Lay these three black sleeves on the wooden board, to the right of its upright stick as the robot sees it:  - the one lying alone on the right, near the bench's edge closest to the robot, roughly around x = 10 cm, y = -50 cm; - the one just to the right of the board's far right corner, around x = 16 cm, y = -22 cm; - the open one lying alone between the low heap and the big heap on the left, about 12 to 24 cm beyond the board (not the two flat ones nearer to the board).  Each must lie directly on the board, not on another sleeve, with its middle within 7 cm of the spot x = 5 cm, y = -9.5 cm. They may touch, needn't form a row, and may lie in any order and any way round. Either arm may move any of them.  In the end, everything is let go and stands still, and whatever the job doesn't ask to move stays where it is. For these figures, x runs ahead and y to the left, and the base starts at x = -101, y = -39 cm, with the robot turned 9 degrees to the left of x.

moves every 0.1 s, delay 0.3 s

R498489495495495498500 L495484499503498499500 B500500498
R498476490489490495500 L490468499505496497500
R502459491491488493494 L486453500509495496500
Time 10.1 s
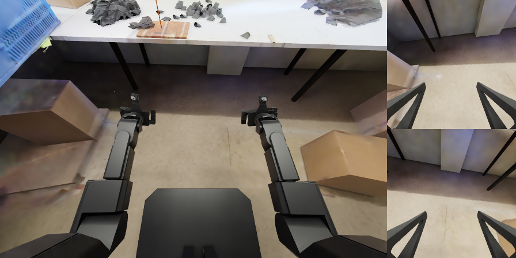C560 R575630348510551585599483498099e582608230 L439631350493553584599515499099e431608232

R505453493493488493494 L484452499509495497500
R500453495493487494493 L485454497508495497500
R499454495493487493500 L484453497509495497500
R501456494493487493495 L484453497509495497500
R501457494493487493500 L484453496509495498500
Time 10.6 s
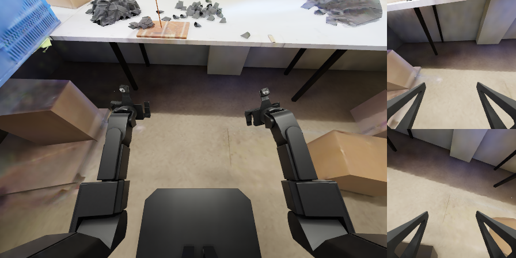C560 R573622341499570571596481520093e590605232 L435616350491548587599509506099e431608231

R501459493492488493495 L485452494509495498500
R500460493492487493500 L485451493509495497500
R500460494492487493494e546458530 L486449493510496499500
R502461493491488493500e572426535 L487448492511497501500
R508463491491487488495 L487449490510497502500
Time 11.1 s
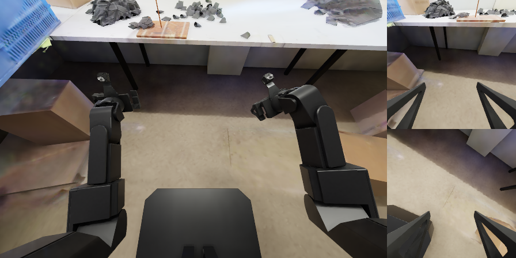C560 R570606335490585552587482546085e603595242 L429599347486539591599502514099e431608231

R508464489491486488500 L486449488510496503500
R499467488490486491495e536413531 L488448487511497503500
R501468488490486491500 L489450485510497503500
R505467489491487491495 L488451483510496503500
R504468489490488492500 L489450483511497503500
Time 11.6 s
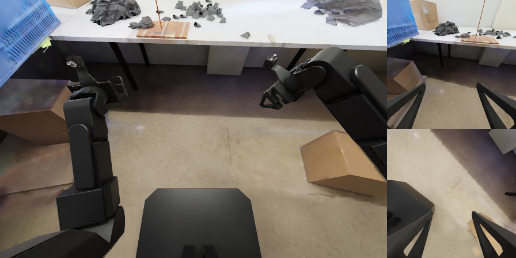C560 R568590330487595530573489568077e627563259 L424579342482527594598500519099e429608231

R504469488489488492495e502423517 L489450483511497503500
R506468491490489492500 L488450483510496503500
R510482498495496494500 L493466489507498502500
R509496502500501497500 L496481494505499501500
R505504499 L497493497
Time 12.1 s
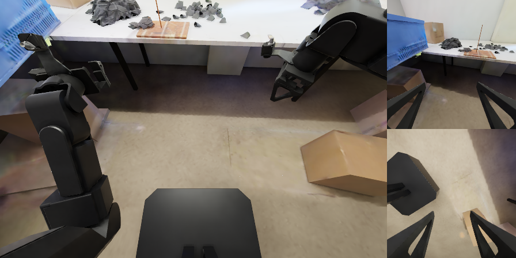C560 R564576322491599508554499584070e632528271 L420561336478516596597500523099e427607232

R504503499 L497494498
R504503499 L498494498
R504503499 L498494498
R504503498 L498495498
R503502498 L499496499
R502502498 L499498499
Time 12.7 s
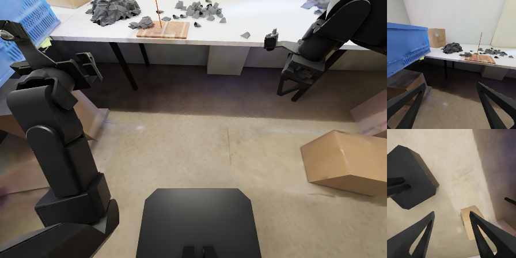C560 R566570322495600504550499587069e631518272 L419554334476511596597500524099e426606234

R500502499
hold
hold
hold
B505502500
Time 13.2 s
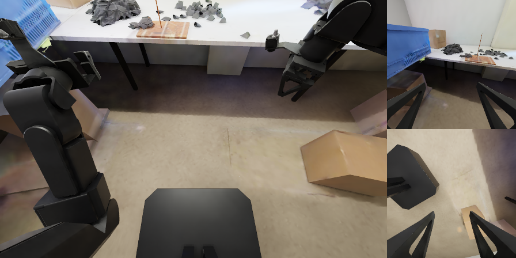C560 R567570322496600504551499586069e632518272 L418553333475510596597500525099e426606234

B509504500
B513506499
B517509499
B518510499
B519510499
B519510499
B519510499
B519510498
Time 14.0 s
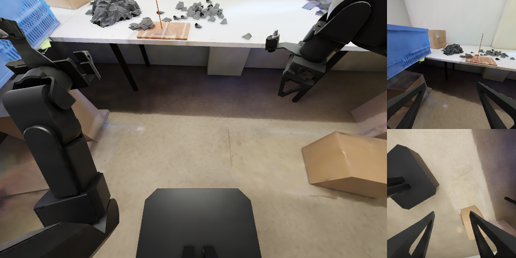C560 R563565327496600503550499586069e628513277 L414548337475509596597500525099e422601238

B519510499
B519510499
B519510499
B519510498
B519510498
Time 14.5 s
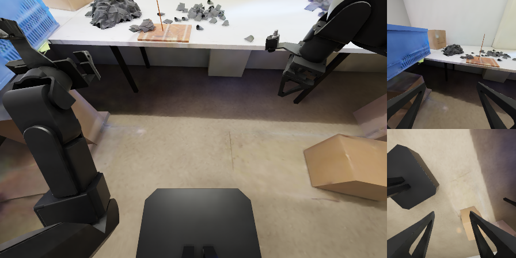C560 R565569325496600504551499586069e630517275 L417552336475509596597500525099e424605237

B519510498
B518510499
B518510499
B518510499
B519510499
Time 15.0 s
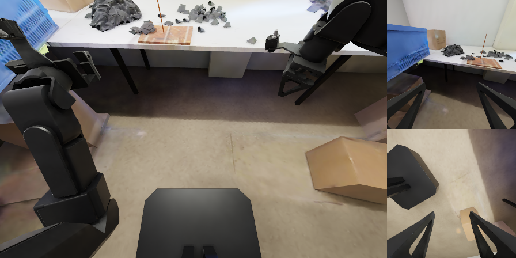C560 R567568322496600504551499586069e632516272 L418551334475509596597500525099e425604235

B519510498
B519510498
B519510499
B519510499
B519511499
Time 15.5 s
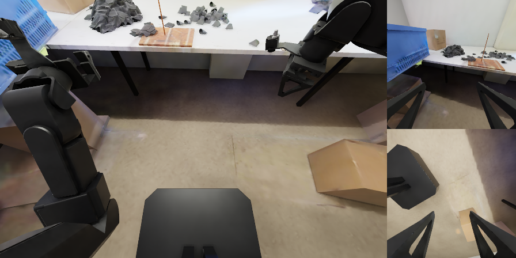C560 R564573321496600503550499587069e629520271 L415555331475509596597500526099e424608232

B519511499
B519511498
B519510498
B518510499
B518510499
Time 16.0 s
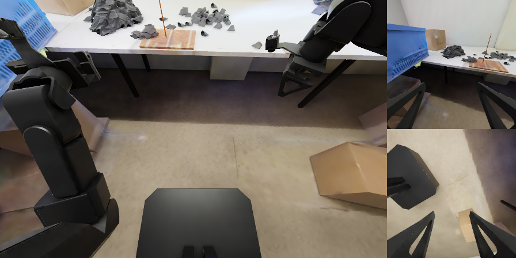C560 R565566324496600503550499587069e631513275 L416548334474509596597500526099e425601235

B518510498
B519510498
B519510498
B519510499
B519510499
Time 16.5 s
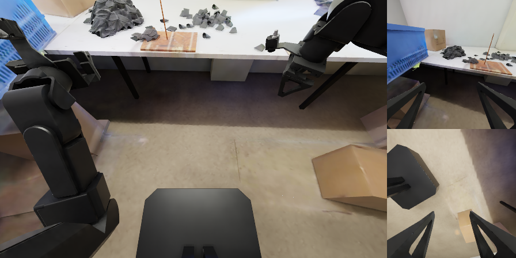C560 R569565327496600503549499587069e635512278 L420547336473509596596500527099e429600237

B519510499
B519510499
B519510499
B518510499
B518510498
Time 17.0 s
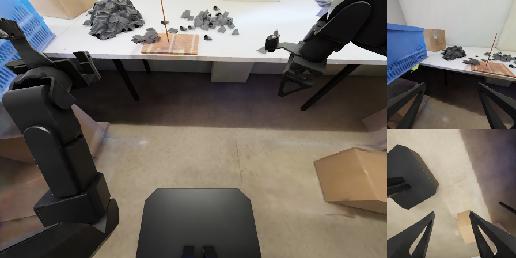C560 R565569325496600503550499587069e631517275 L417551335474509596597500526099e425605236

B518510498
B519510498
B519510499
B519510499
B519510499
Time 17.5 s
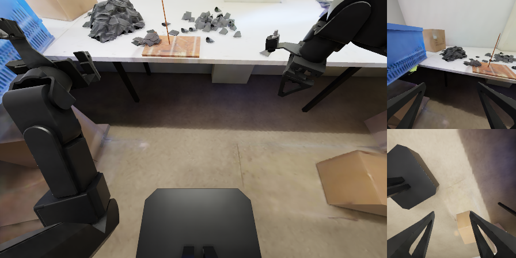C560 R566566326496600504551499586069e630514276 L417548338476509597597500525099e424601239

B519510499
B518510498
B518510498
B518510498
B519510499
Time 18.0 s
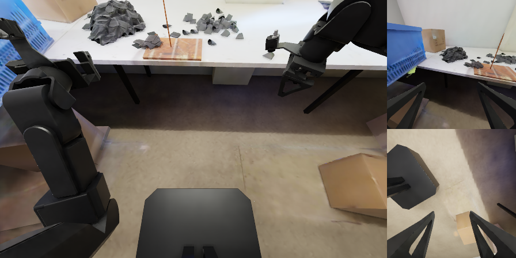C560 R564568325496600504550499586069e629516275 L415550335475509596597500525099e423603237

B519510499
B519510499
B519510499
B519510498
B519510498
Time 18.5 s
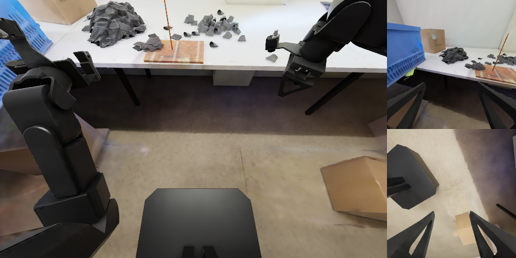C560 R569568325496600503550499587069e634515276 L420550335474509596597500526099e429603236

B519511498
B518511499
B518511499
B518510499
B519510499
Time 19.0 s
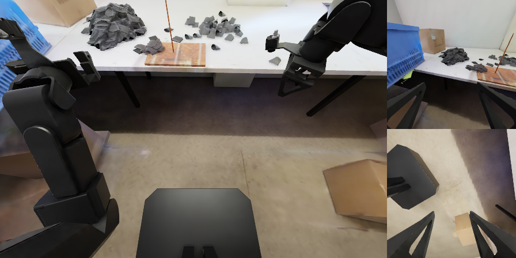C561 R567569324496600503549499587069e633517274 L419552332474509596596500527099e428605233

B519510499
B519510498
B519510498
B519510499
B518510499
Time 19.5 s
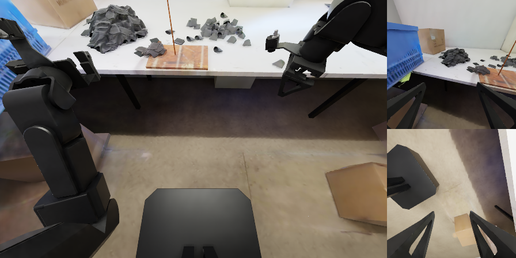C560 R568570326496600504551499586069e633518276 L419552337475509596597500525099e427606239

B518510499
B518510498
B519510498
B519510499
B519510499
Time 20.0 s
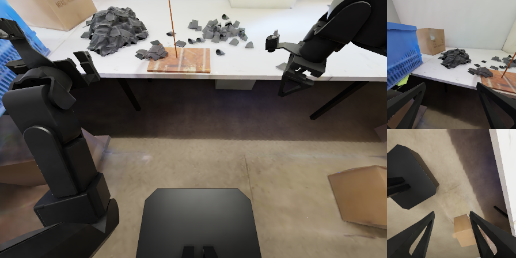C561 R562569323496600503548499588069e629516275 L413551330472509596596500528099e424604231

B519510499
B519510499
B519510499
B519510498
B518510498
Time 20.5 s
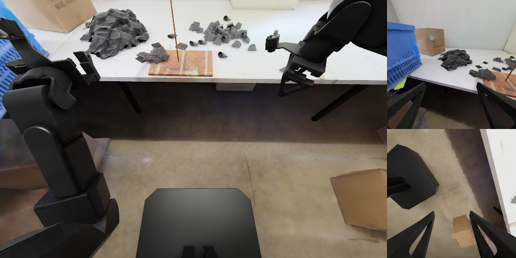C560 R570566325496600504550499586069e635513275 L421548336475509596597500525099e429601237

B518511498
B518511499
B519510499
B519510499
B519510499
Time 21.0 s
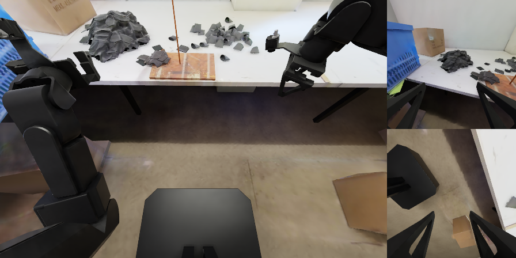C560 R565568328496600503549499587069e631515279 L416550337474509596596500526099e425603238

B519510498
B519510498
B519510499
B518510499
B518510499
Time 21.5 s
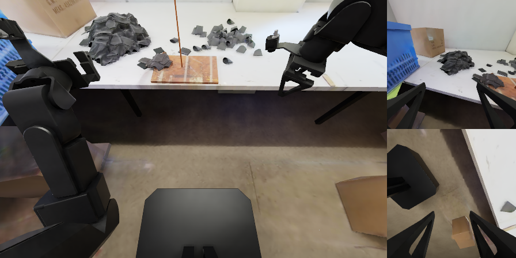C560 R567571326496600503550499587069e632518276 L418553336475509596597500526099e426606237

B518510498
B518510498
B519510499
B519510499
B519510499
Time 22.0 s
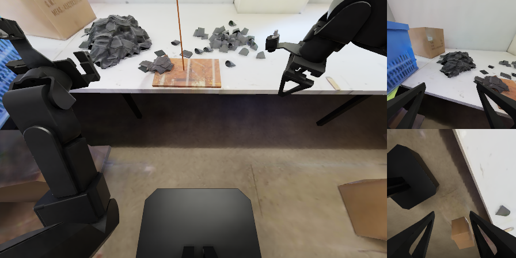C560 R564569323496600503550499586069e629516273 L415551334475509596597500525099e423604235

B519510498
B519511498
B519511499
B518511499
B518510499
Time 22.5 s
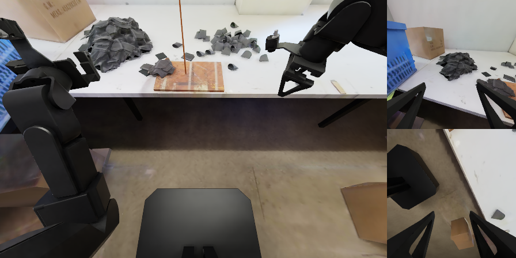C560 R564569325496600503550499587069e629517275 L415551334474509596597500526099e424605236

B518510499
B519510498
B519510498
B519510499
B519510499
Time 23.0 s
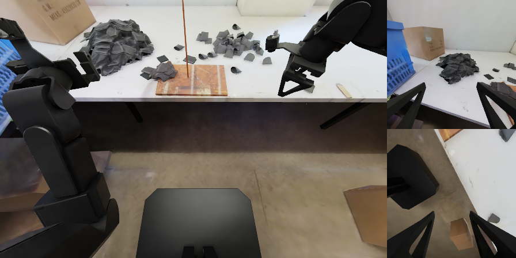C560 R565568330496600503550499587069e630516280 L416551340475509596597500525099e424604241

B519510499
B518510499
B518510498
B518510498
B519510498
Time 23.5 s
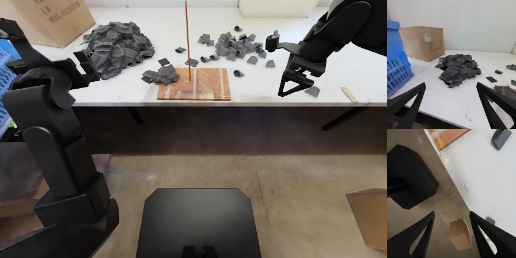C560 R566569324496600503550499587069e632516274 L417551334474509596597500526099e426604235

B519510499
B519510499
B519510499
B519510499
B518510498
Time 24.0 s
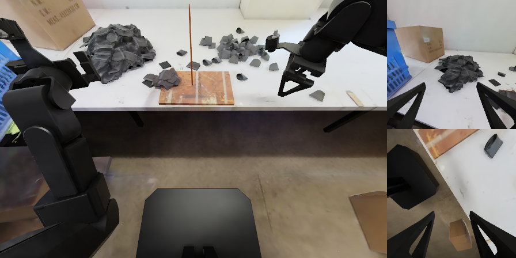C560 R566572326496600503549499587069e632519276 L417554335474509596596500526099e426607236

B518511498
B518511499
B519510499
B519510499
B519510499
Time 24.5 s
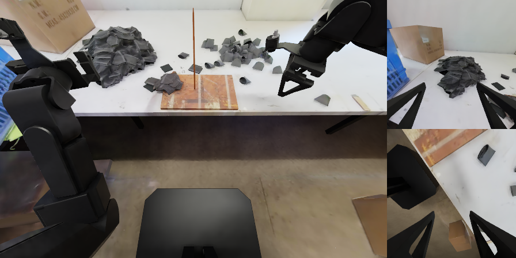C560 R566567324496600503550499586069e631515274 L417550335475509596597500525099e425603236

B519510498
B519510498
B519510499
B518510499
B518510499
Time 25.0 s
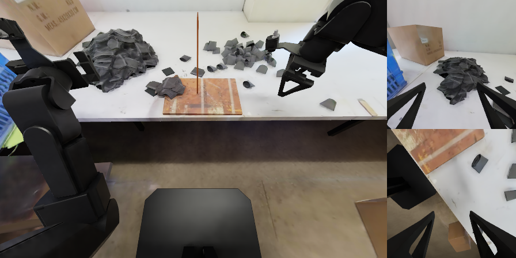C560 R567568325496600504551499586069e632516274 L418550337476509597597500524099e425604238

B518510498
B519510498
B519511499
B519511499
B519511499
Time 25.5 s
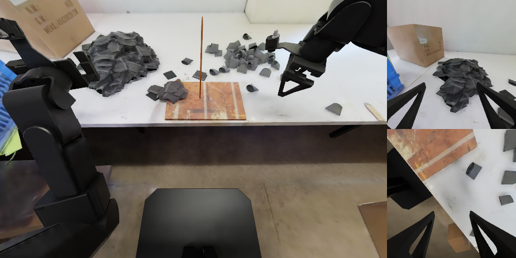C560 R565570325496600503550499587069e631517276 L416552334474509596597500526099e425605236

B519510498
B519510498
B519510499
B518510499
B518510499
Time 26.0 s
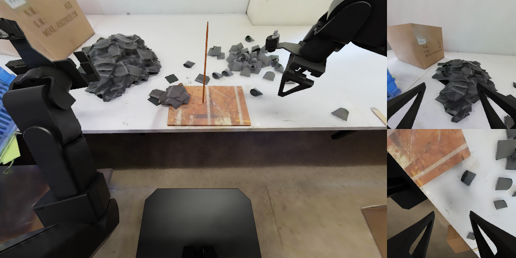C560 R565571325496600503550499587069e631519275 L417553334474509596597500526099e425607235

B518510499
B518510499
B519510498
B519510498
B519510498
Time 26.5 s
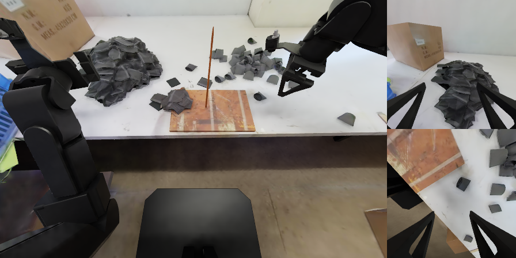C560 R566568325496600503549499587069e631516276 L417550335474509596596500526099e426604236

B514508499
B510506500
B505504500
hold
hold
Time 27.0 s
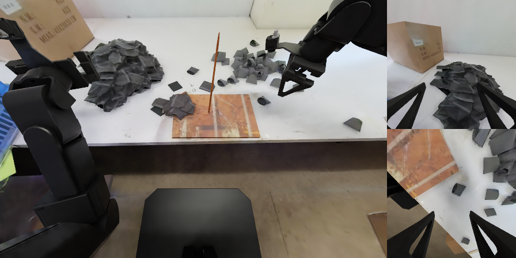C560 R566569325496600504551499586069e631516274 L417551336475509596597500525099e425604237

hold
R500504502499492500500
R499509503499484501500
R500512507499484501500
R499514507499484500500e492489511
R496513508500483500495e489485514
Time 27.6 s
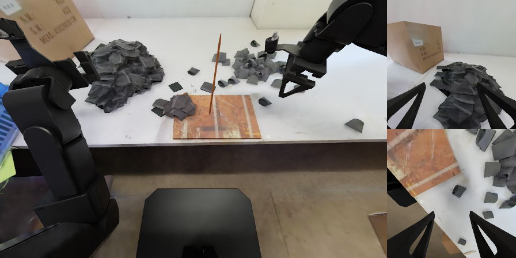C560 R566569324495600503542499591069e631516275 L417551336475509596597500525099e425604237

R500506510501482498495
R498503512502483500500
R497507512501483500500
R497508510500483500500e487489515
R497509510501483500500e486488516
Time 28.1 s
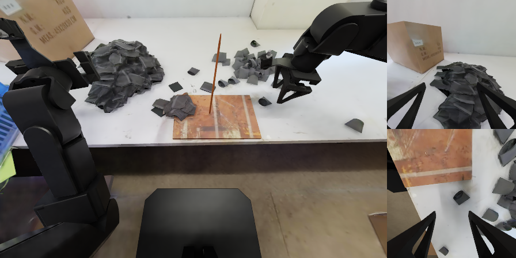C560 R565576325493600499513502599064e628514278 L417551336475509596597500525099e425604237

R500505510501483499495
R497503512501483501495
R496506512502483500500
R494507510501483501500
R494517505499488502500
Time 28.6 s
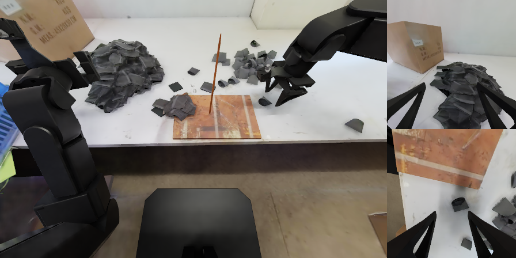C560 R565582327493600496475502597061e623514284 L417551336475509596597500525099e425604237

R494523507500493502500
R495522503500497501500
R494517502e495510504
R495506503500500501495e496500504
R496499502500499500495
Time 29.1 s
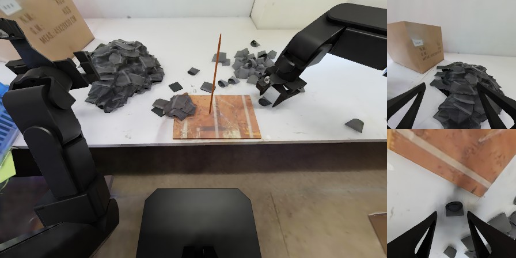C560 R565589330494600496454501589059e620521288 L417551336475509596597500525099e425604237

R496499502500499500492
R496499502500499500492
R496499503500499500492
R497498503500500500492
R497499501500500500492
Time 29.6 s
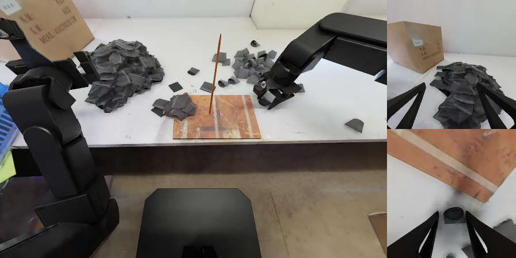C560 R564592330493600496454500589050e619523288 L417551336475509596597500525099e425604237

R498500500500499500492
R499500500500499500492
R498500500500500500492
R499499500500500500492
R500500500500500500506
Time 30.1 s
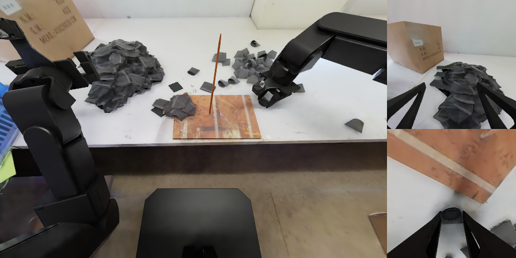C560 R564592330493600496454500589040e619523289 L417551336475509596597500525099e425604237

hold
R500479500
R500459500
R503464507504500499500
R504484504503500500500
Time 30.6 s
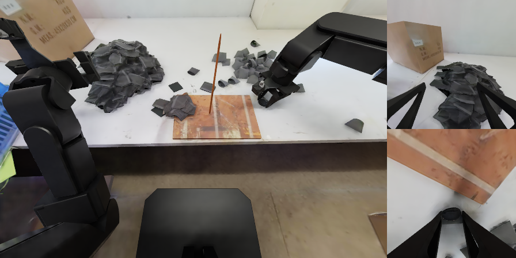C560 R563592329492600494454502589038e618522289 L417551336475509596597500525099e425604237

R504503497
R504504497
R504504497
R504504497
R503503497
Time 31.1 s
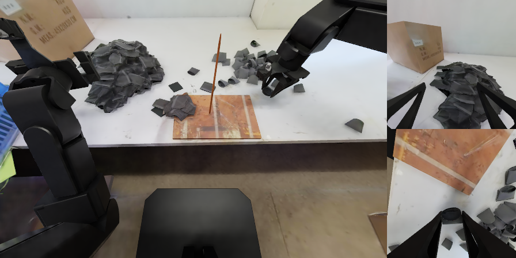C560 R562581332492600497454499589038e618513289 L417551336475509596597500525099e425604237

R503501498
R504500499
R503500500
hold
hold
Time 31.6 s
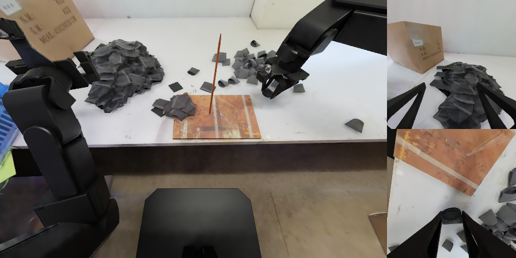C560 R562582331492600496453500588038e618514289 L417551336475509596597500525099e425604237

hold
R495500500500508500500
R489501500500515500500
R489499497500516499500
R488493501501517500500
R488492501501517500500
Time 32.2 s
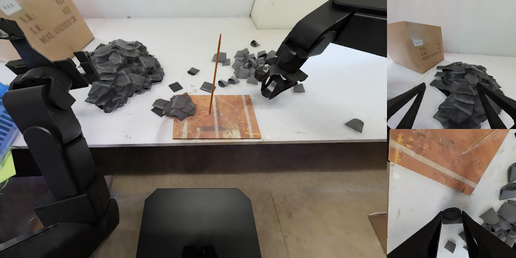C560 R562583331492600496462500593038e618514289 L417551336475509596597500525099e425604237

R488494500501517499500
R487494500501516500500
R486493500501516500500
R487494500501517500500
R485495499501516500500
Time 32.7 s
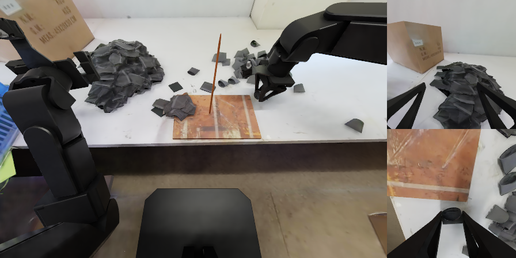C560 R555584331492600498496501600039e618512289 L417551336475509596597500525099e425604237

R484496498501516500500e493490505
R482497498500515501500e491489507
R483495498501514500500
R478493500501515500500
R475494498500514500500
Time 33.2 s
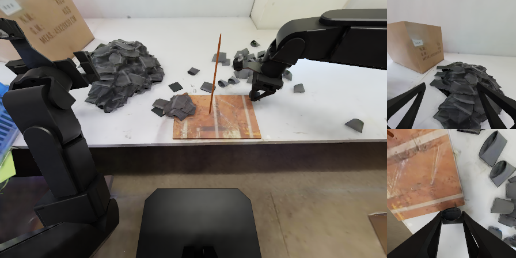C560 R551584331492600502531501595039e617512290 L417551336475509596597500525099e425604237

R475495499501514501500
R476496498501514501500
R476496497500514501500e482493513
R475498495499514501500e479494515
R478498497500513499500
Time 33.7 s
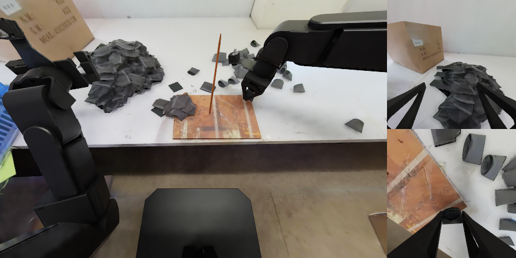C560 R547584332495600505559499581039e614511292 L417551336475509596597500525099e425604237

R479494500501514500500
R480496500501515501500
R479499499501509501500
R481505497500504501500
R484508496499503501500
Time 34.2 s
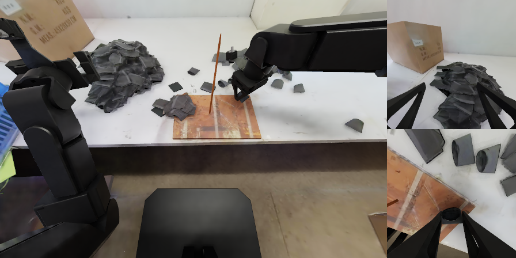C560 R541585331497600506582499557039e608511297 L417551336475509596597500525099e425604237

R486506496
R488504498e490499506
R490505499e491499505
R493506500
R494504501
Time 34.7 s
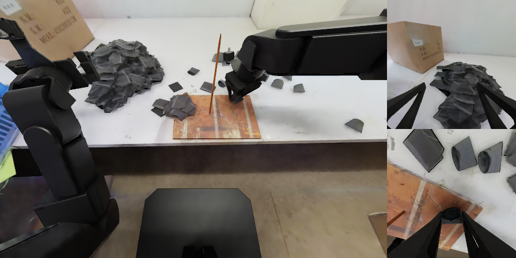C560 R537586331498600508589499545039e604514300 L417551336475509596597500525099e425604237

R493504499500499500517
R493503499500500500517
R493502499499499499511
R493501500
R493501500
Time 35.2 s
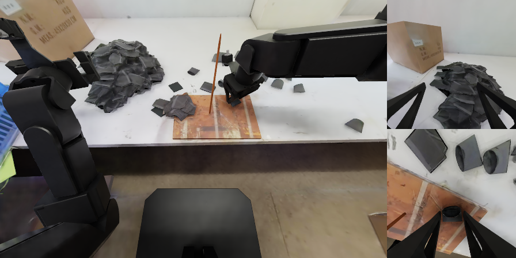C560 R535588331496600508589500545044e603514301 L417551336475509596597500525099e425604237

R497500502
R500499502
R500499502
R499499501
hold
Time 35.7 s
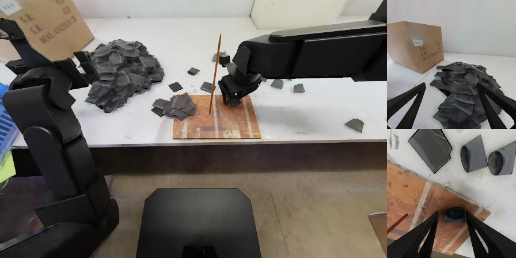C560 R534589330496600508589500546054e602515302 L417551336475509596597500525099e425604237

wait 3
R503479499
R506458498500501500500
R520460499504507501500
R532476496505513502500
R534494491501512501500
R531498489500510501505
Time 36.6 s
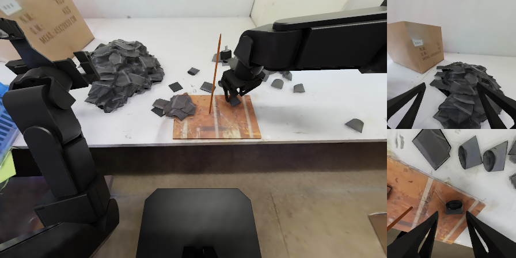C560 R535581330498600507590499545054e602511301 L417551336475509596597500525099e425604237

R532498487501511501505
R535499487500512501500
R535499488500512501500
R535500488501513501500
R534500487500512502500
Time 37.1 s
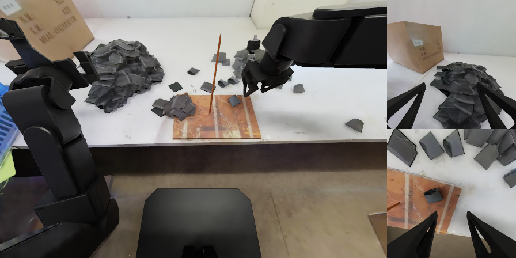C560 R550577327500599511597497525058e613508293 L417551336475509596597500525099e425604237

R535502485500512502500
R536501486501513501500
R533501485500511501500
R533501486500512501506
R535501486500513501506
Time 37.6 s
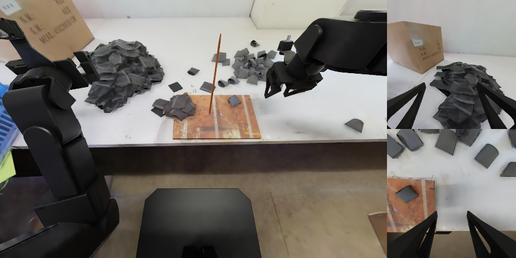C560 R564577324502599513600497505058e623508283 L417551336475509596597500525099e425604237

R533502487500512501500
R535501486501513501500
R535501486501513501500
R534501486500512501500
R535501486500513501505
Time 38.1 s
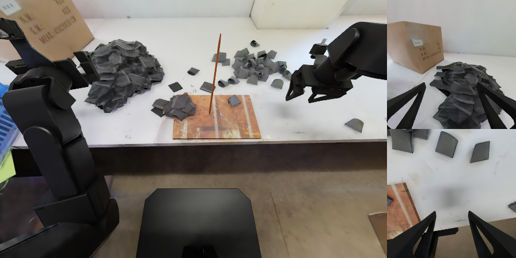C560 R581577320505599513599497484063e632509271 L417551336475509596597500525099e425604237

R537501487501515500505
R536501487501514500500
R536501488500514501500
R539501489500515501500
R539501489501514500500
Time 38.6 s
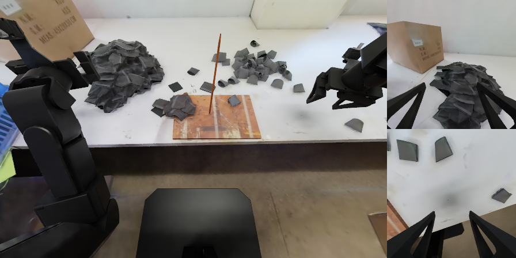C560 R597577315508599514593498463067e639510258 L417551336475509596597500525099e425604237

R539501487501515500505e509505470
R537501487501515500505
R537501489501514500500
R526499492501509500500
R522499492500508500500
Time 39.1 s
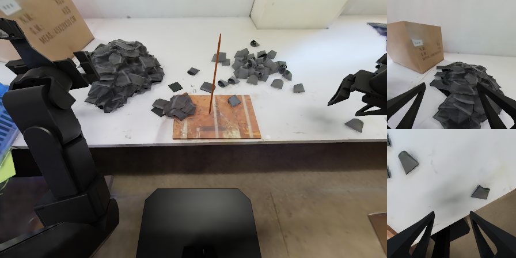C560 R610577311509599513584500446069e643511248 L417551336475509596597500525099e425604237

R520500492500507500500
R522500491500508500500
R520500491500508500500
R516500492500506500500
R515500493500505500500
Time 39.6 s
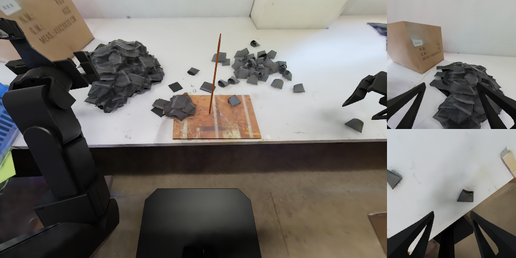C560 R621577309511599513576500435071e644511241 L417551336475509596597500525099e425604237

R515500492500505500500
R515500492500506500500
R514500492501506500500
R512500493500504500500
R510500492500503500500
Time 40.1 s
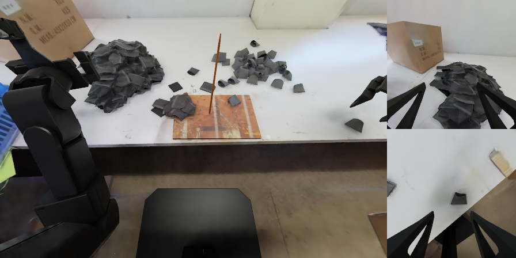C560 R626577308512598512572500430071e645511239 L417551336475509596597500525099e425604237

R509499495
R507500494
R506500494
R506500494
R505500495
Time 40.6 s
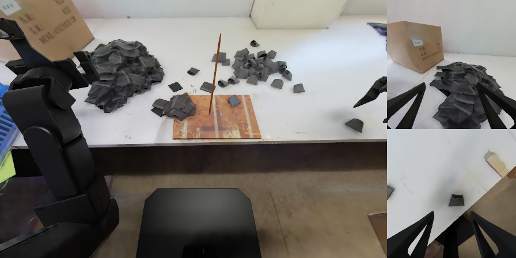C560 R628577307513598513569501428071e645511237 L417551336475509596597500525099e425604237

R502500498
hold
hold
R506514498499500500495
R511528498499500500495
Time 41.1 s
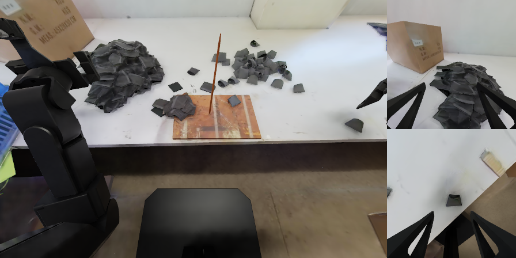C560 R630577306513598512568501427071e645511236 L417551336475509596597500525099e425604237

R513527496498502499493
R509521497
R503520500
R501519500
R499514502
R498507503500499501495
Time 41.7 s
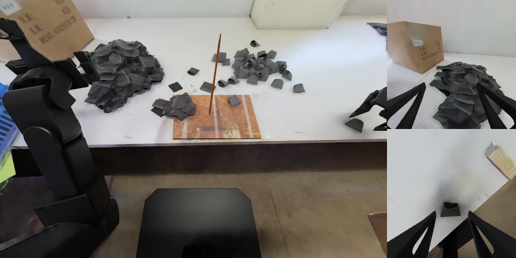C560 R633587306513598512568500427063e645512236 L417551336475509596597500525099e425604237

R497503503500499501495
R497501504500499500492
R497501503500499500492
R497501504500499500492
R497501503500499500492
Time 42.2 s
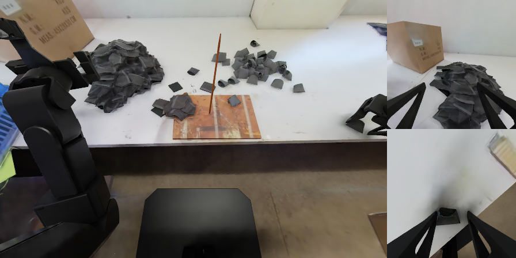C560 R634592304513598512567500426057e645513237 L417551336475509596597500525099e425604237

R497501503500499500492
R497501503500499500492
R497501503500499500492
R497501502500499500492
R498501502500499500492
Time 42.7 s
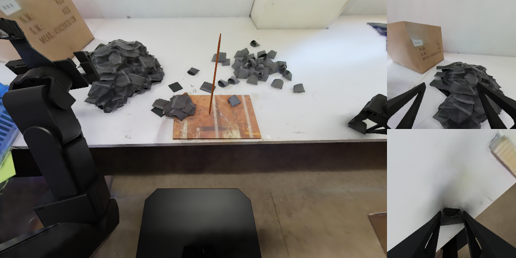C560 R634592305513599511567500426043e645513237 L417551336475509596597500525099e425604237

R498500502500499500492
R498500502500500500495
R499500502500500500506
R499487501
R500475501
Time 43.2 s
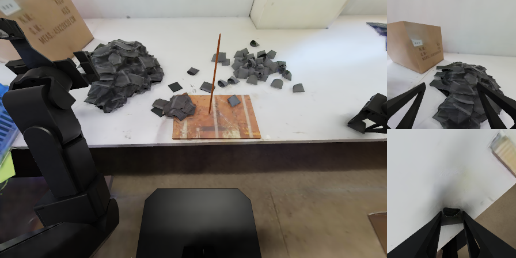C560 R634592305513599511567500426040e645513237 L417551336475509596597500525099e425604237

R501466502
R500465500
R501479497
R504491496
R505497493
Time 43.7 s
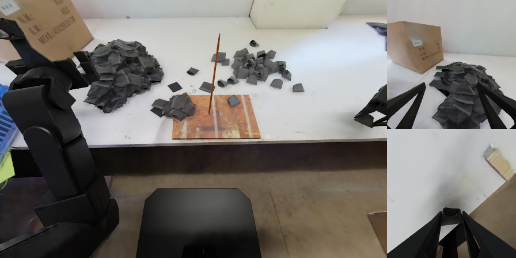C560 R633584307512599510568499427040e645512237 L417551336475509596597500525099e425604237

R505497493
R505497493
R505497493
R504497495
R502498498
hold
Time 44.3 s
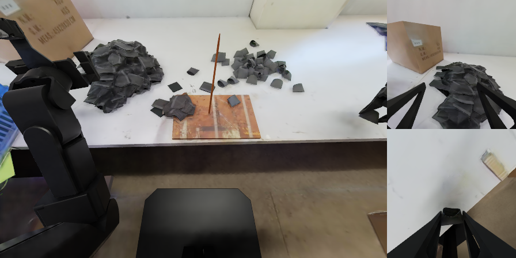C560 R632581307512599511569499427040e645511237 L417551336475509596597500525099e425604237

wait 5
R485500502500494500500
R470499504500488500500
R468499506501487500500
R464500509501485500500
R459501511500483500500
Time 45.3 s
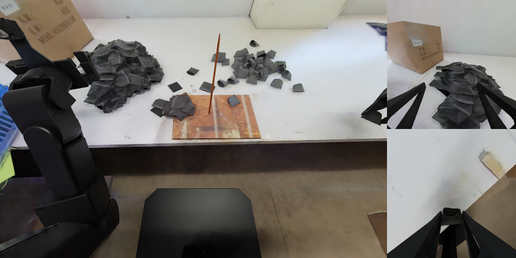C560 R632581306512599511569500428040e645511235 L417551336475509596597500525099e425604237

R461501511500485501500
R462501511500485501500
R461500510501484500500
R463500510501486500500
R461500509500485500500
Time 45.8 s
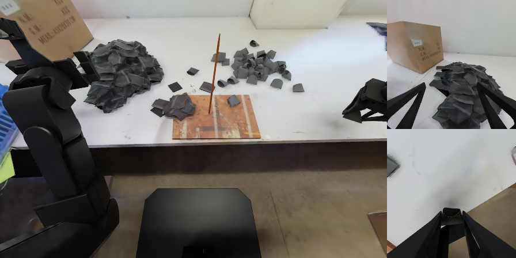C560 R617580307509599514583500445040e645512241 L417551336475509596597500525099e425604237

R460500510501484500500
R462500509501485500500
R462500509500485500500
R460499509500484500500e490509528
R463499509501485500500e490509526
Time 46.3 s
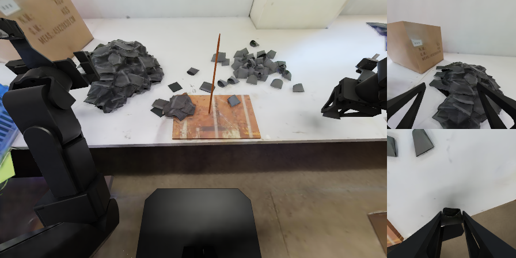C560 R601580310506599516593500464040e642513250 L417551336475509596597500525099e425604237

R460503506500485502500
R460505504498485501500
R463505504499486500500
R462504505500485500500
R461501506500484500500
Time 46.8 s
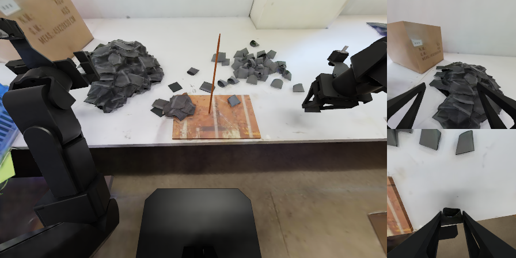C560 R588578314503598519599500483040e639514259 L417551336475509596597500525099e425604237

R464500507500486500500
R462499508501486500500
R461500508501485500500
R463499507501486500500
R464499508501487500500
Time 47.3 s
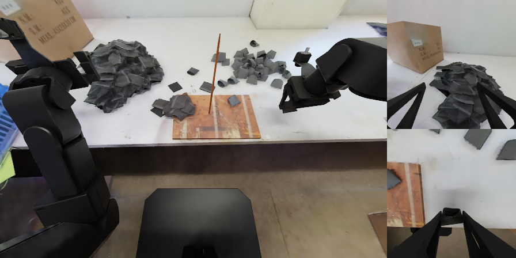C560 R571580316499599517600500507040e632516272 L417551336475509596597500525099e425604237

R463499509501485500500
R465500509501487500500
R468501510501488500500
R470503509500487500500
R472503509501489499500
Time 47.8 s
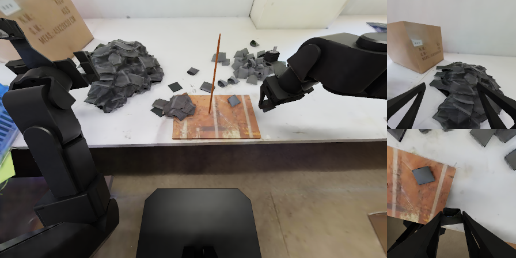C560 R554579317494599516595501531040e624516283 L417551336475509596597500525099e425604237

R482509509501495499500
R489514506
R493516504
R492517500
R492517499
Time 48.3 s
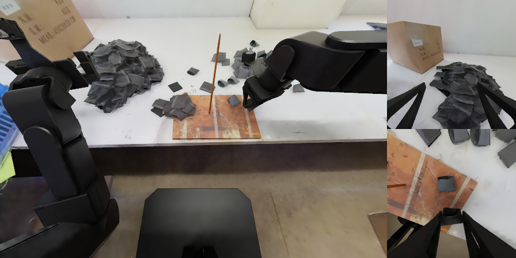C560 R544580320492598516589500545040e617516290 L417551336475509596597500525099e425604237

R493514500
R494513500
R493514500
R493516499
R494514500
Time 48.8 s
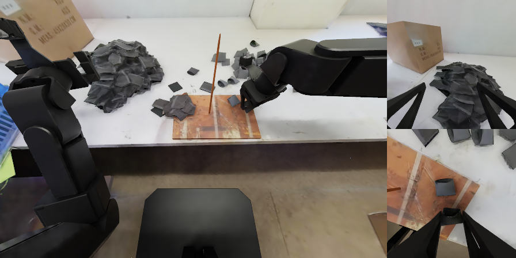C560 R544584321492598516589500545040e616518291 L417551336475509596597500525099e425604237

R494511499499499500517
R494508500499499500517
R494507499499499500511
R494507499
R494507499
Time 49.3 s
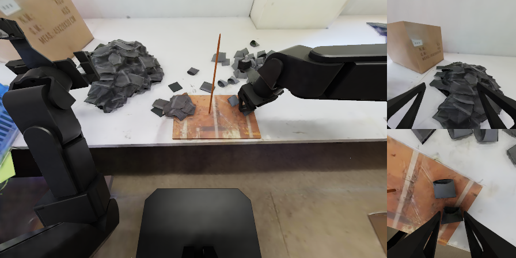C560 R544587321492598517590500545050e616520291 L417551336475509596597500525099e425604237

R495505499
R498503500
hold
hold
hold
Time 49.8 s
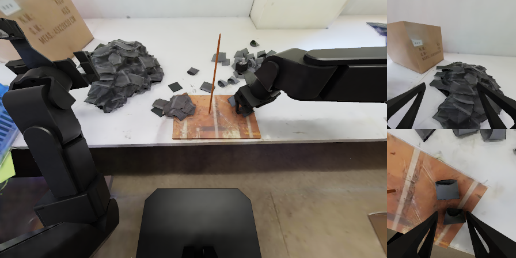C560 R543588320492598516589500545055e615521292 L417551336475509596597500525099e425604237

hold
R499478505
R499456510
R495458528505502502500
R494474543508505503500
R495494541503506501500
R498497527501504501500
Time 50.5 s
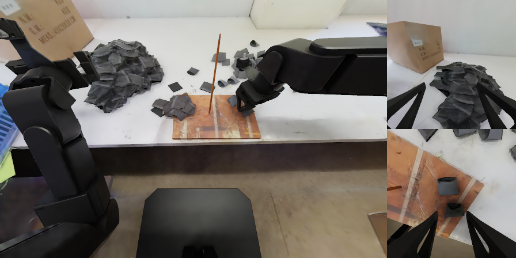C560 R543584319493599511589501546055e615518292 L417551336475509596597500525099e425604237

R495496527502504501500
R492495532503505502500
R488496539503505502500
R493497526502504501500
R490498523501507501500
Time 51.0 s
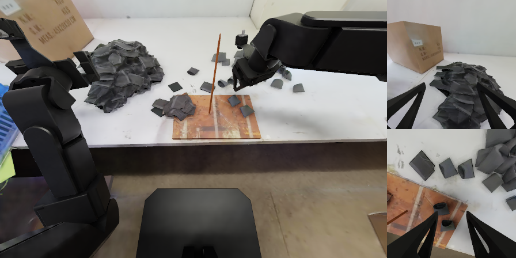C560 R540578337492598520592499539055e610515296 L417551336475509596597500525099e425604237

R483498526501510501500
R478498526501509501500
R475500522500511501505
R476500522500516501505
R478500517500511501500
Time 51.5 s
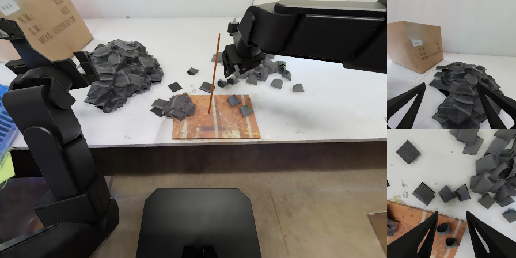C560 R533577352494597525596499529055e600516303 L417551336475509596597500525099e425604237

R475499514499510501500
R476500517499515501500
R473499516499512501500
R470500515499511502506
R475500517500514501506
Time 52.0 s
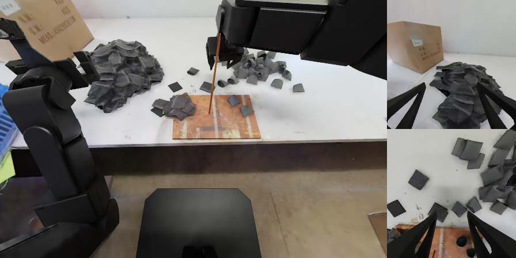C560 R523577361500596527600498507059e583517310 L417551336475509596597500525099e425604237

R475500516499513501500
R482500509499507501500
R489499508499507501500
R492500508499508501500
R487500508499507501500
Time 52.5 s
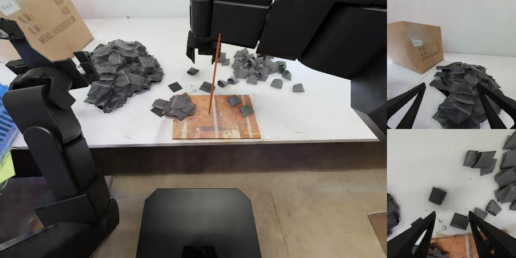C560 R508577368504596527599499488064e563518314 L417551336475509596597500525099e425604237

R486500504499505501500
R491500504499505501500
R495500504499504501500
R494500504499504501500
R493500503499504501500
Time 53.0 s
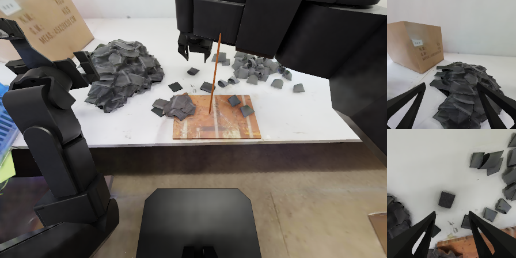C560 R503577371507596526598499478064e553518314 L417551336475509596597500525099e425604237

R492499503499504501500
R494499502
R498499501
hold
hold
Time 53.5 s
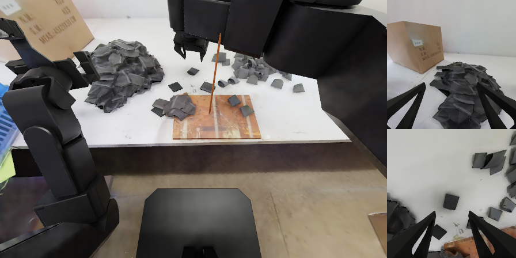C560 R500577373509596526596499473064e547518314 L417551336475509596597500525099e425604237

hold
R500514500500504502500
R500529501500508502500
R499532497497507502500
R497527496498502501500
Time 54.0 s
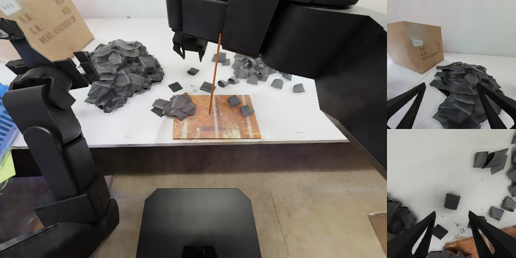C560 R500577374508596526596500471064e546519314 L417551336475509596597500525099e425604237

R499518501
R500516501
R500517499
R498507500500500500495
R497502499500500500495
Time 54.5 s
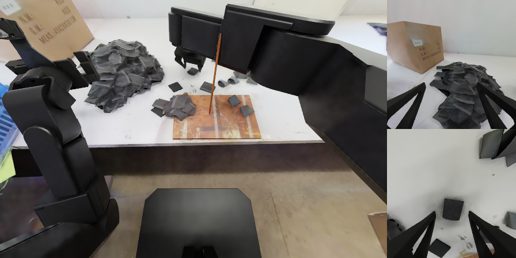C560 R500589374508597525594501465064e545527313 L417551336475509596597500525099e425604237

R497501499500500500492
R496501498500499500492
R496501498500499500492
R496501498500499500492
R496501498500499500492
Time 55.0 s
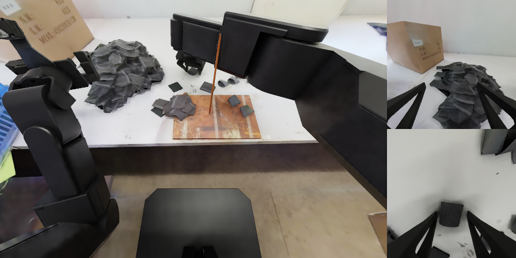C560 R501592374508597524593501464056e544530313 L417551336475509596597500525099e425604237

R497501498500499500492
R496501498500499500492
R497502499500499500492
R497502499500499500492
R498502498499500500495
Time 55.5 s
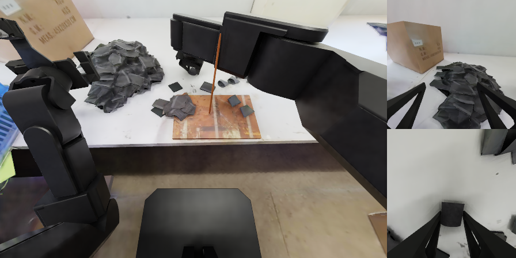C560 R501592374509597524593501464041e544530313 L417551336475509596597500525099e425604237

R499502498499500500495
R499489499500500500506
R499477499
R498464502
R498455505503498500500
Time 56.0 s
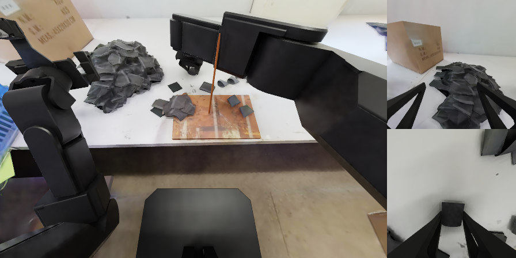C560 R500592374508597524593501464039e544529313 L417551336475509596597500525099e425604237

R499459509504498501500
R504475509504500500500
R508490506
R507492505
R507493505
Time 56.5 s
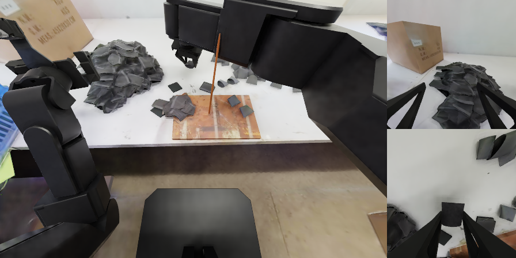C560 R498582373508597524594501465039e544523314 L417551336475509596597500525099e425604237

R508493505
R508495504
R506494504
R506494504
R506495504
R506498503
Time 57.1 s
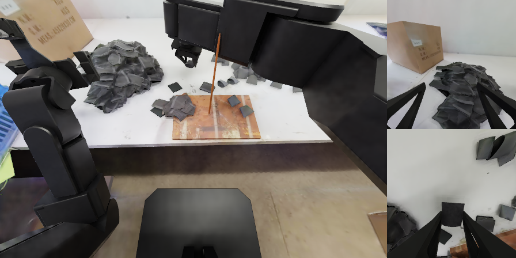C560 R498582372508597523594501465039e544523314 L417551336475509596597500525099e425604237

R504500502
hold
hold
hold
R514499493500493500500
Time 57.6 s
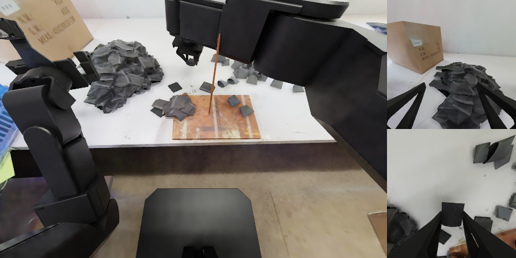C560 R499581373508597524594501465039e544522314 L417551336475509596597500525099e425604237

R527498486500486500500
R529498488500487499500
R525498486501487499500
R520498481501483500500
R517499481500485500500
R527499485500488500500
R524497483501484500500
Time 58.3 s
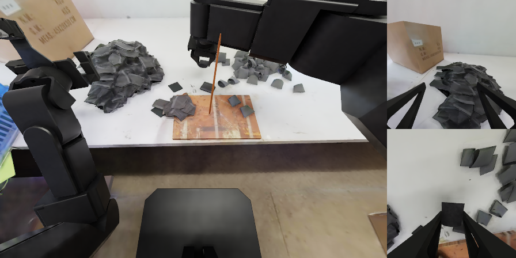C560 R510580370505597525598500479039e562521314 L417551336475509596597500525099e425604237

R521498483501487500500
R523498482500487499500
R521498478500482499500
R519498484501488500500
R521498484501489500500
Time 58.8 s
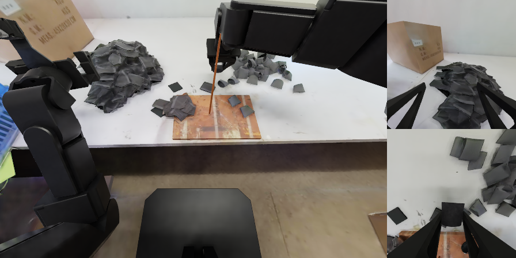C560 R523580361498597525600501506039e584520310 L417551336475509596597500525099e425604237

R517499477501482499500
R521499469501487499500
R522499467501495499500
R514499464501495500500
R506499475500495500500
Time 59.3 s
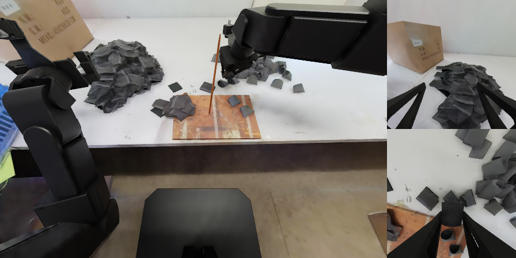C560 R533579351492597524595500531039e600518303 L417551336475509596597500525099e425604237

R503500474500496500500
R502501469501497500500
R503501459501495500500
R502502470500496500500
R498503470499495500500
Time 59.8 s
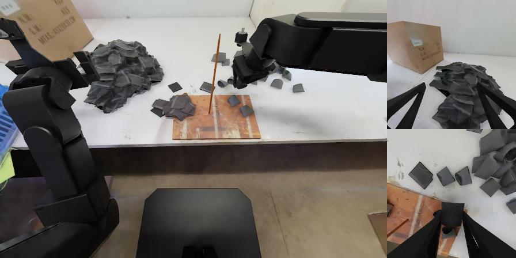C560 R540579338491597524594500535039e610517296 L417551336475509596597500525099e425604237

R497503466500496500500
R498503458500495500500
R498504468499495500500
R492505469499495501500
R489506467499496500500
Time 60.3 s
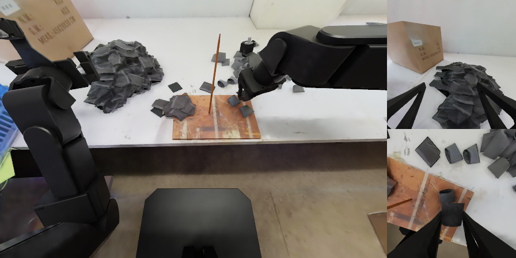C560 R541578325491596525592499538039e614516293 L417551336475509596597500525099e425604237

R484507461498493500500
R483507468498493501500
R484513478499494501500
R489519486499496501500
R491520486497496500500
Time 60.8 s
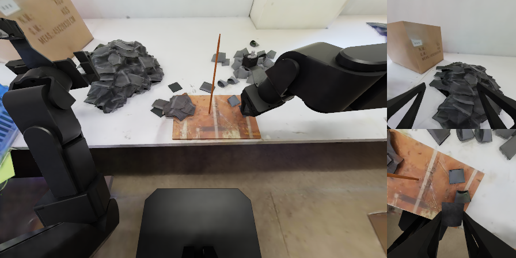C560 R540578311491597525591498541039e614517293 L417551336475509596597500525099e425604237

R491517489498497500500
R490513491499497501500e492519505
R490512491499497501500e494519504
R492513491498498501500
R492510494499497501500
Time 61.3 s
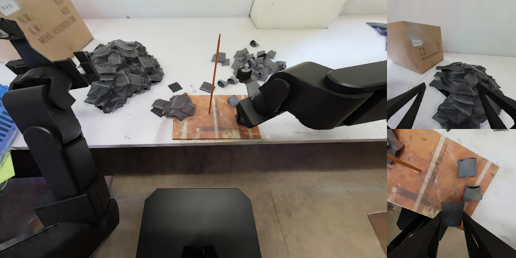C560 R538583306490596524590498543039e611521295 L417551336475509596597500525099e425604237

R492511494499497501500
R493511495
R494509495498498500517
R494507496498498500517
R493505497499499501511
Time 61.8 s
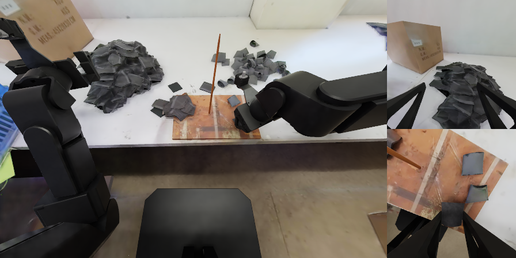C560 R537587305489596525590498545039e611526295 L417551336475509596597500525099e425604237

R494505498
R493505497
R494505497
R494503499
R497502500
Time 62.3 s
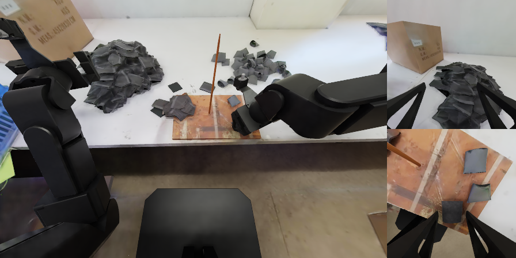C560 R537587304489597524589499545054e611526295 L417551336475509596597500525099e425604237

hold
hold
hold
R501480501
R501459501
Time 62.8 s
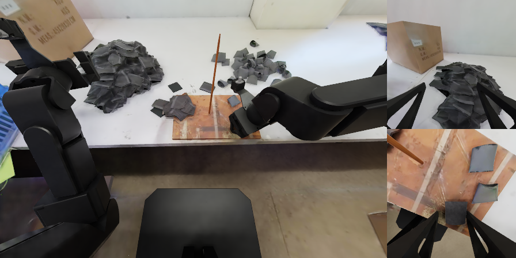C560 R536589303489597523589500546054e610528296 L417551336475509596597500525099e425604237

R509444505503499501500
R516442504505498502500
R530450501503501501500
R536452502503502501500
R524468502503502501500
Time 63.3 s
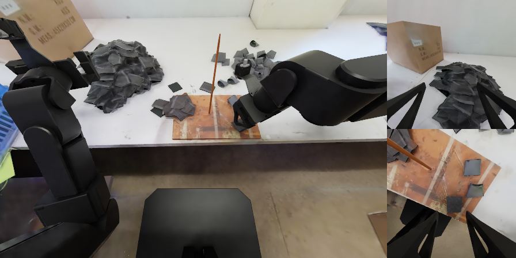C560 R536578303489597521589500547054e610520296 L417551336475509596597500525099e425604237

R511485502503502501500e511483485
R503496498e502489496
R504494500
R503496499
R503497499
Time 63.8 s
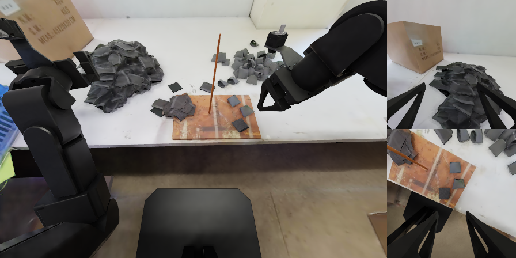C560 R546563304488597521589502545054e623509284 L417551336475509596597500525099e425604237

R502497499
R502498499
R502499499
R502500500
hold
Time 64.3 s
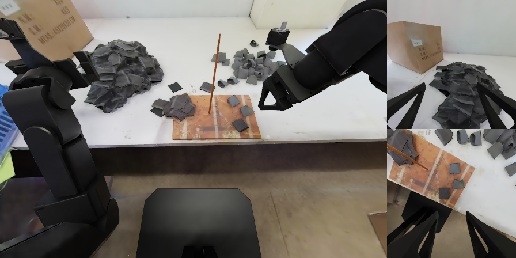C560 R546561304488597522589500546054e623507283 L417551336475509596597500525099e425604237

hold
hold
hold
hold
hold
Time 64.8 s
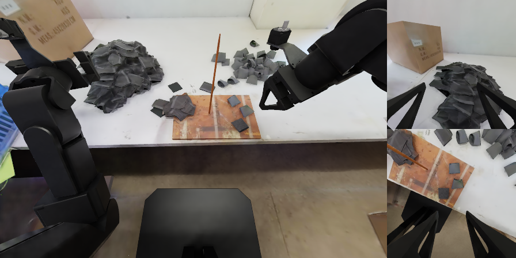C560 R546561304488597523589500546054e623507283 L417551336475509596597500525099e425604237

hold
hold
hold
hold
hold
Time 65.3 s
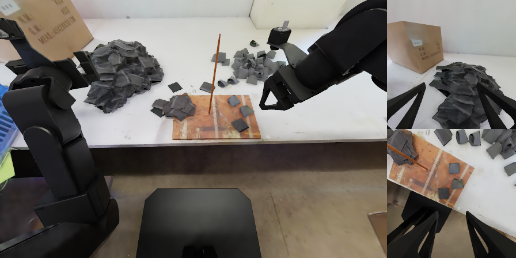C560 R546561304488597523589500546054e623507283 L417551336475509596597500525099e425604237

hold
hold
hold
hold
hold
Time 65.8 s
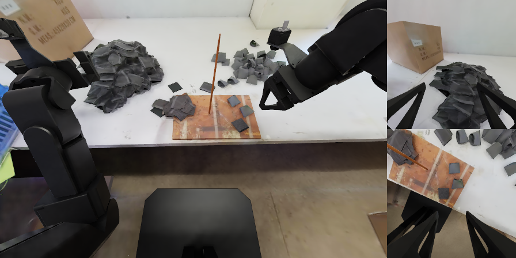C560 R546561304488597523589500546054e623507283 L417551336475509596597500525099e425604237

done
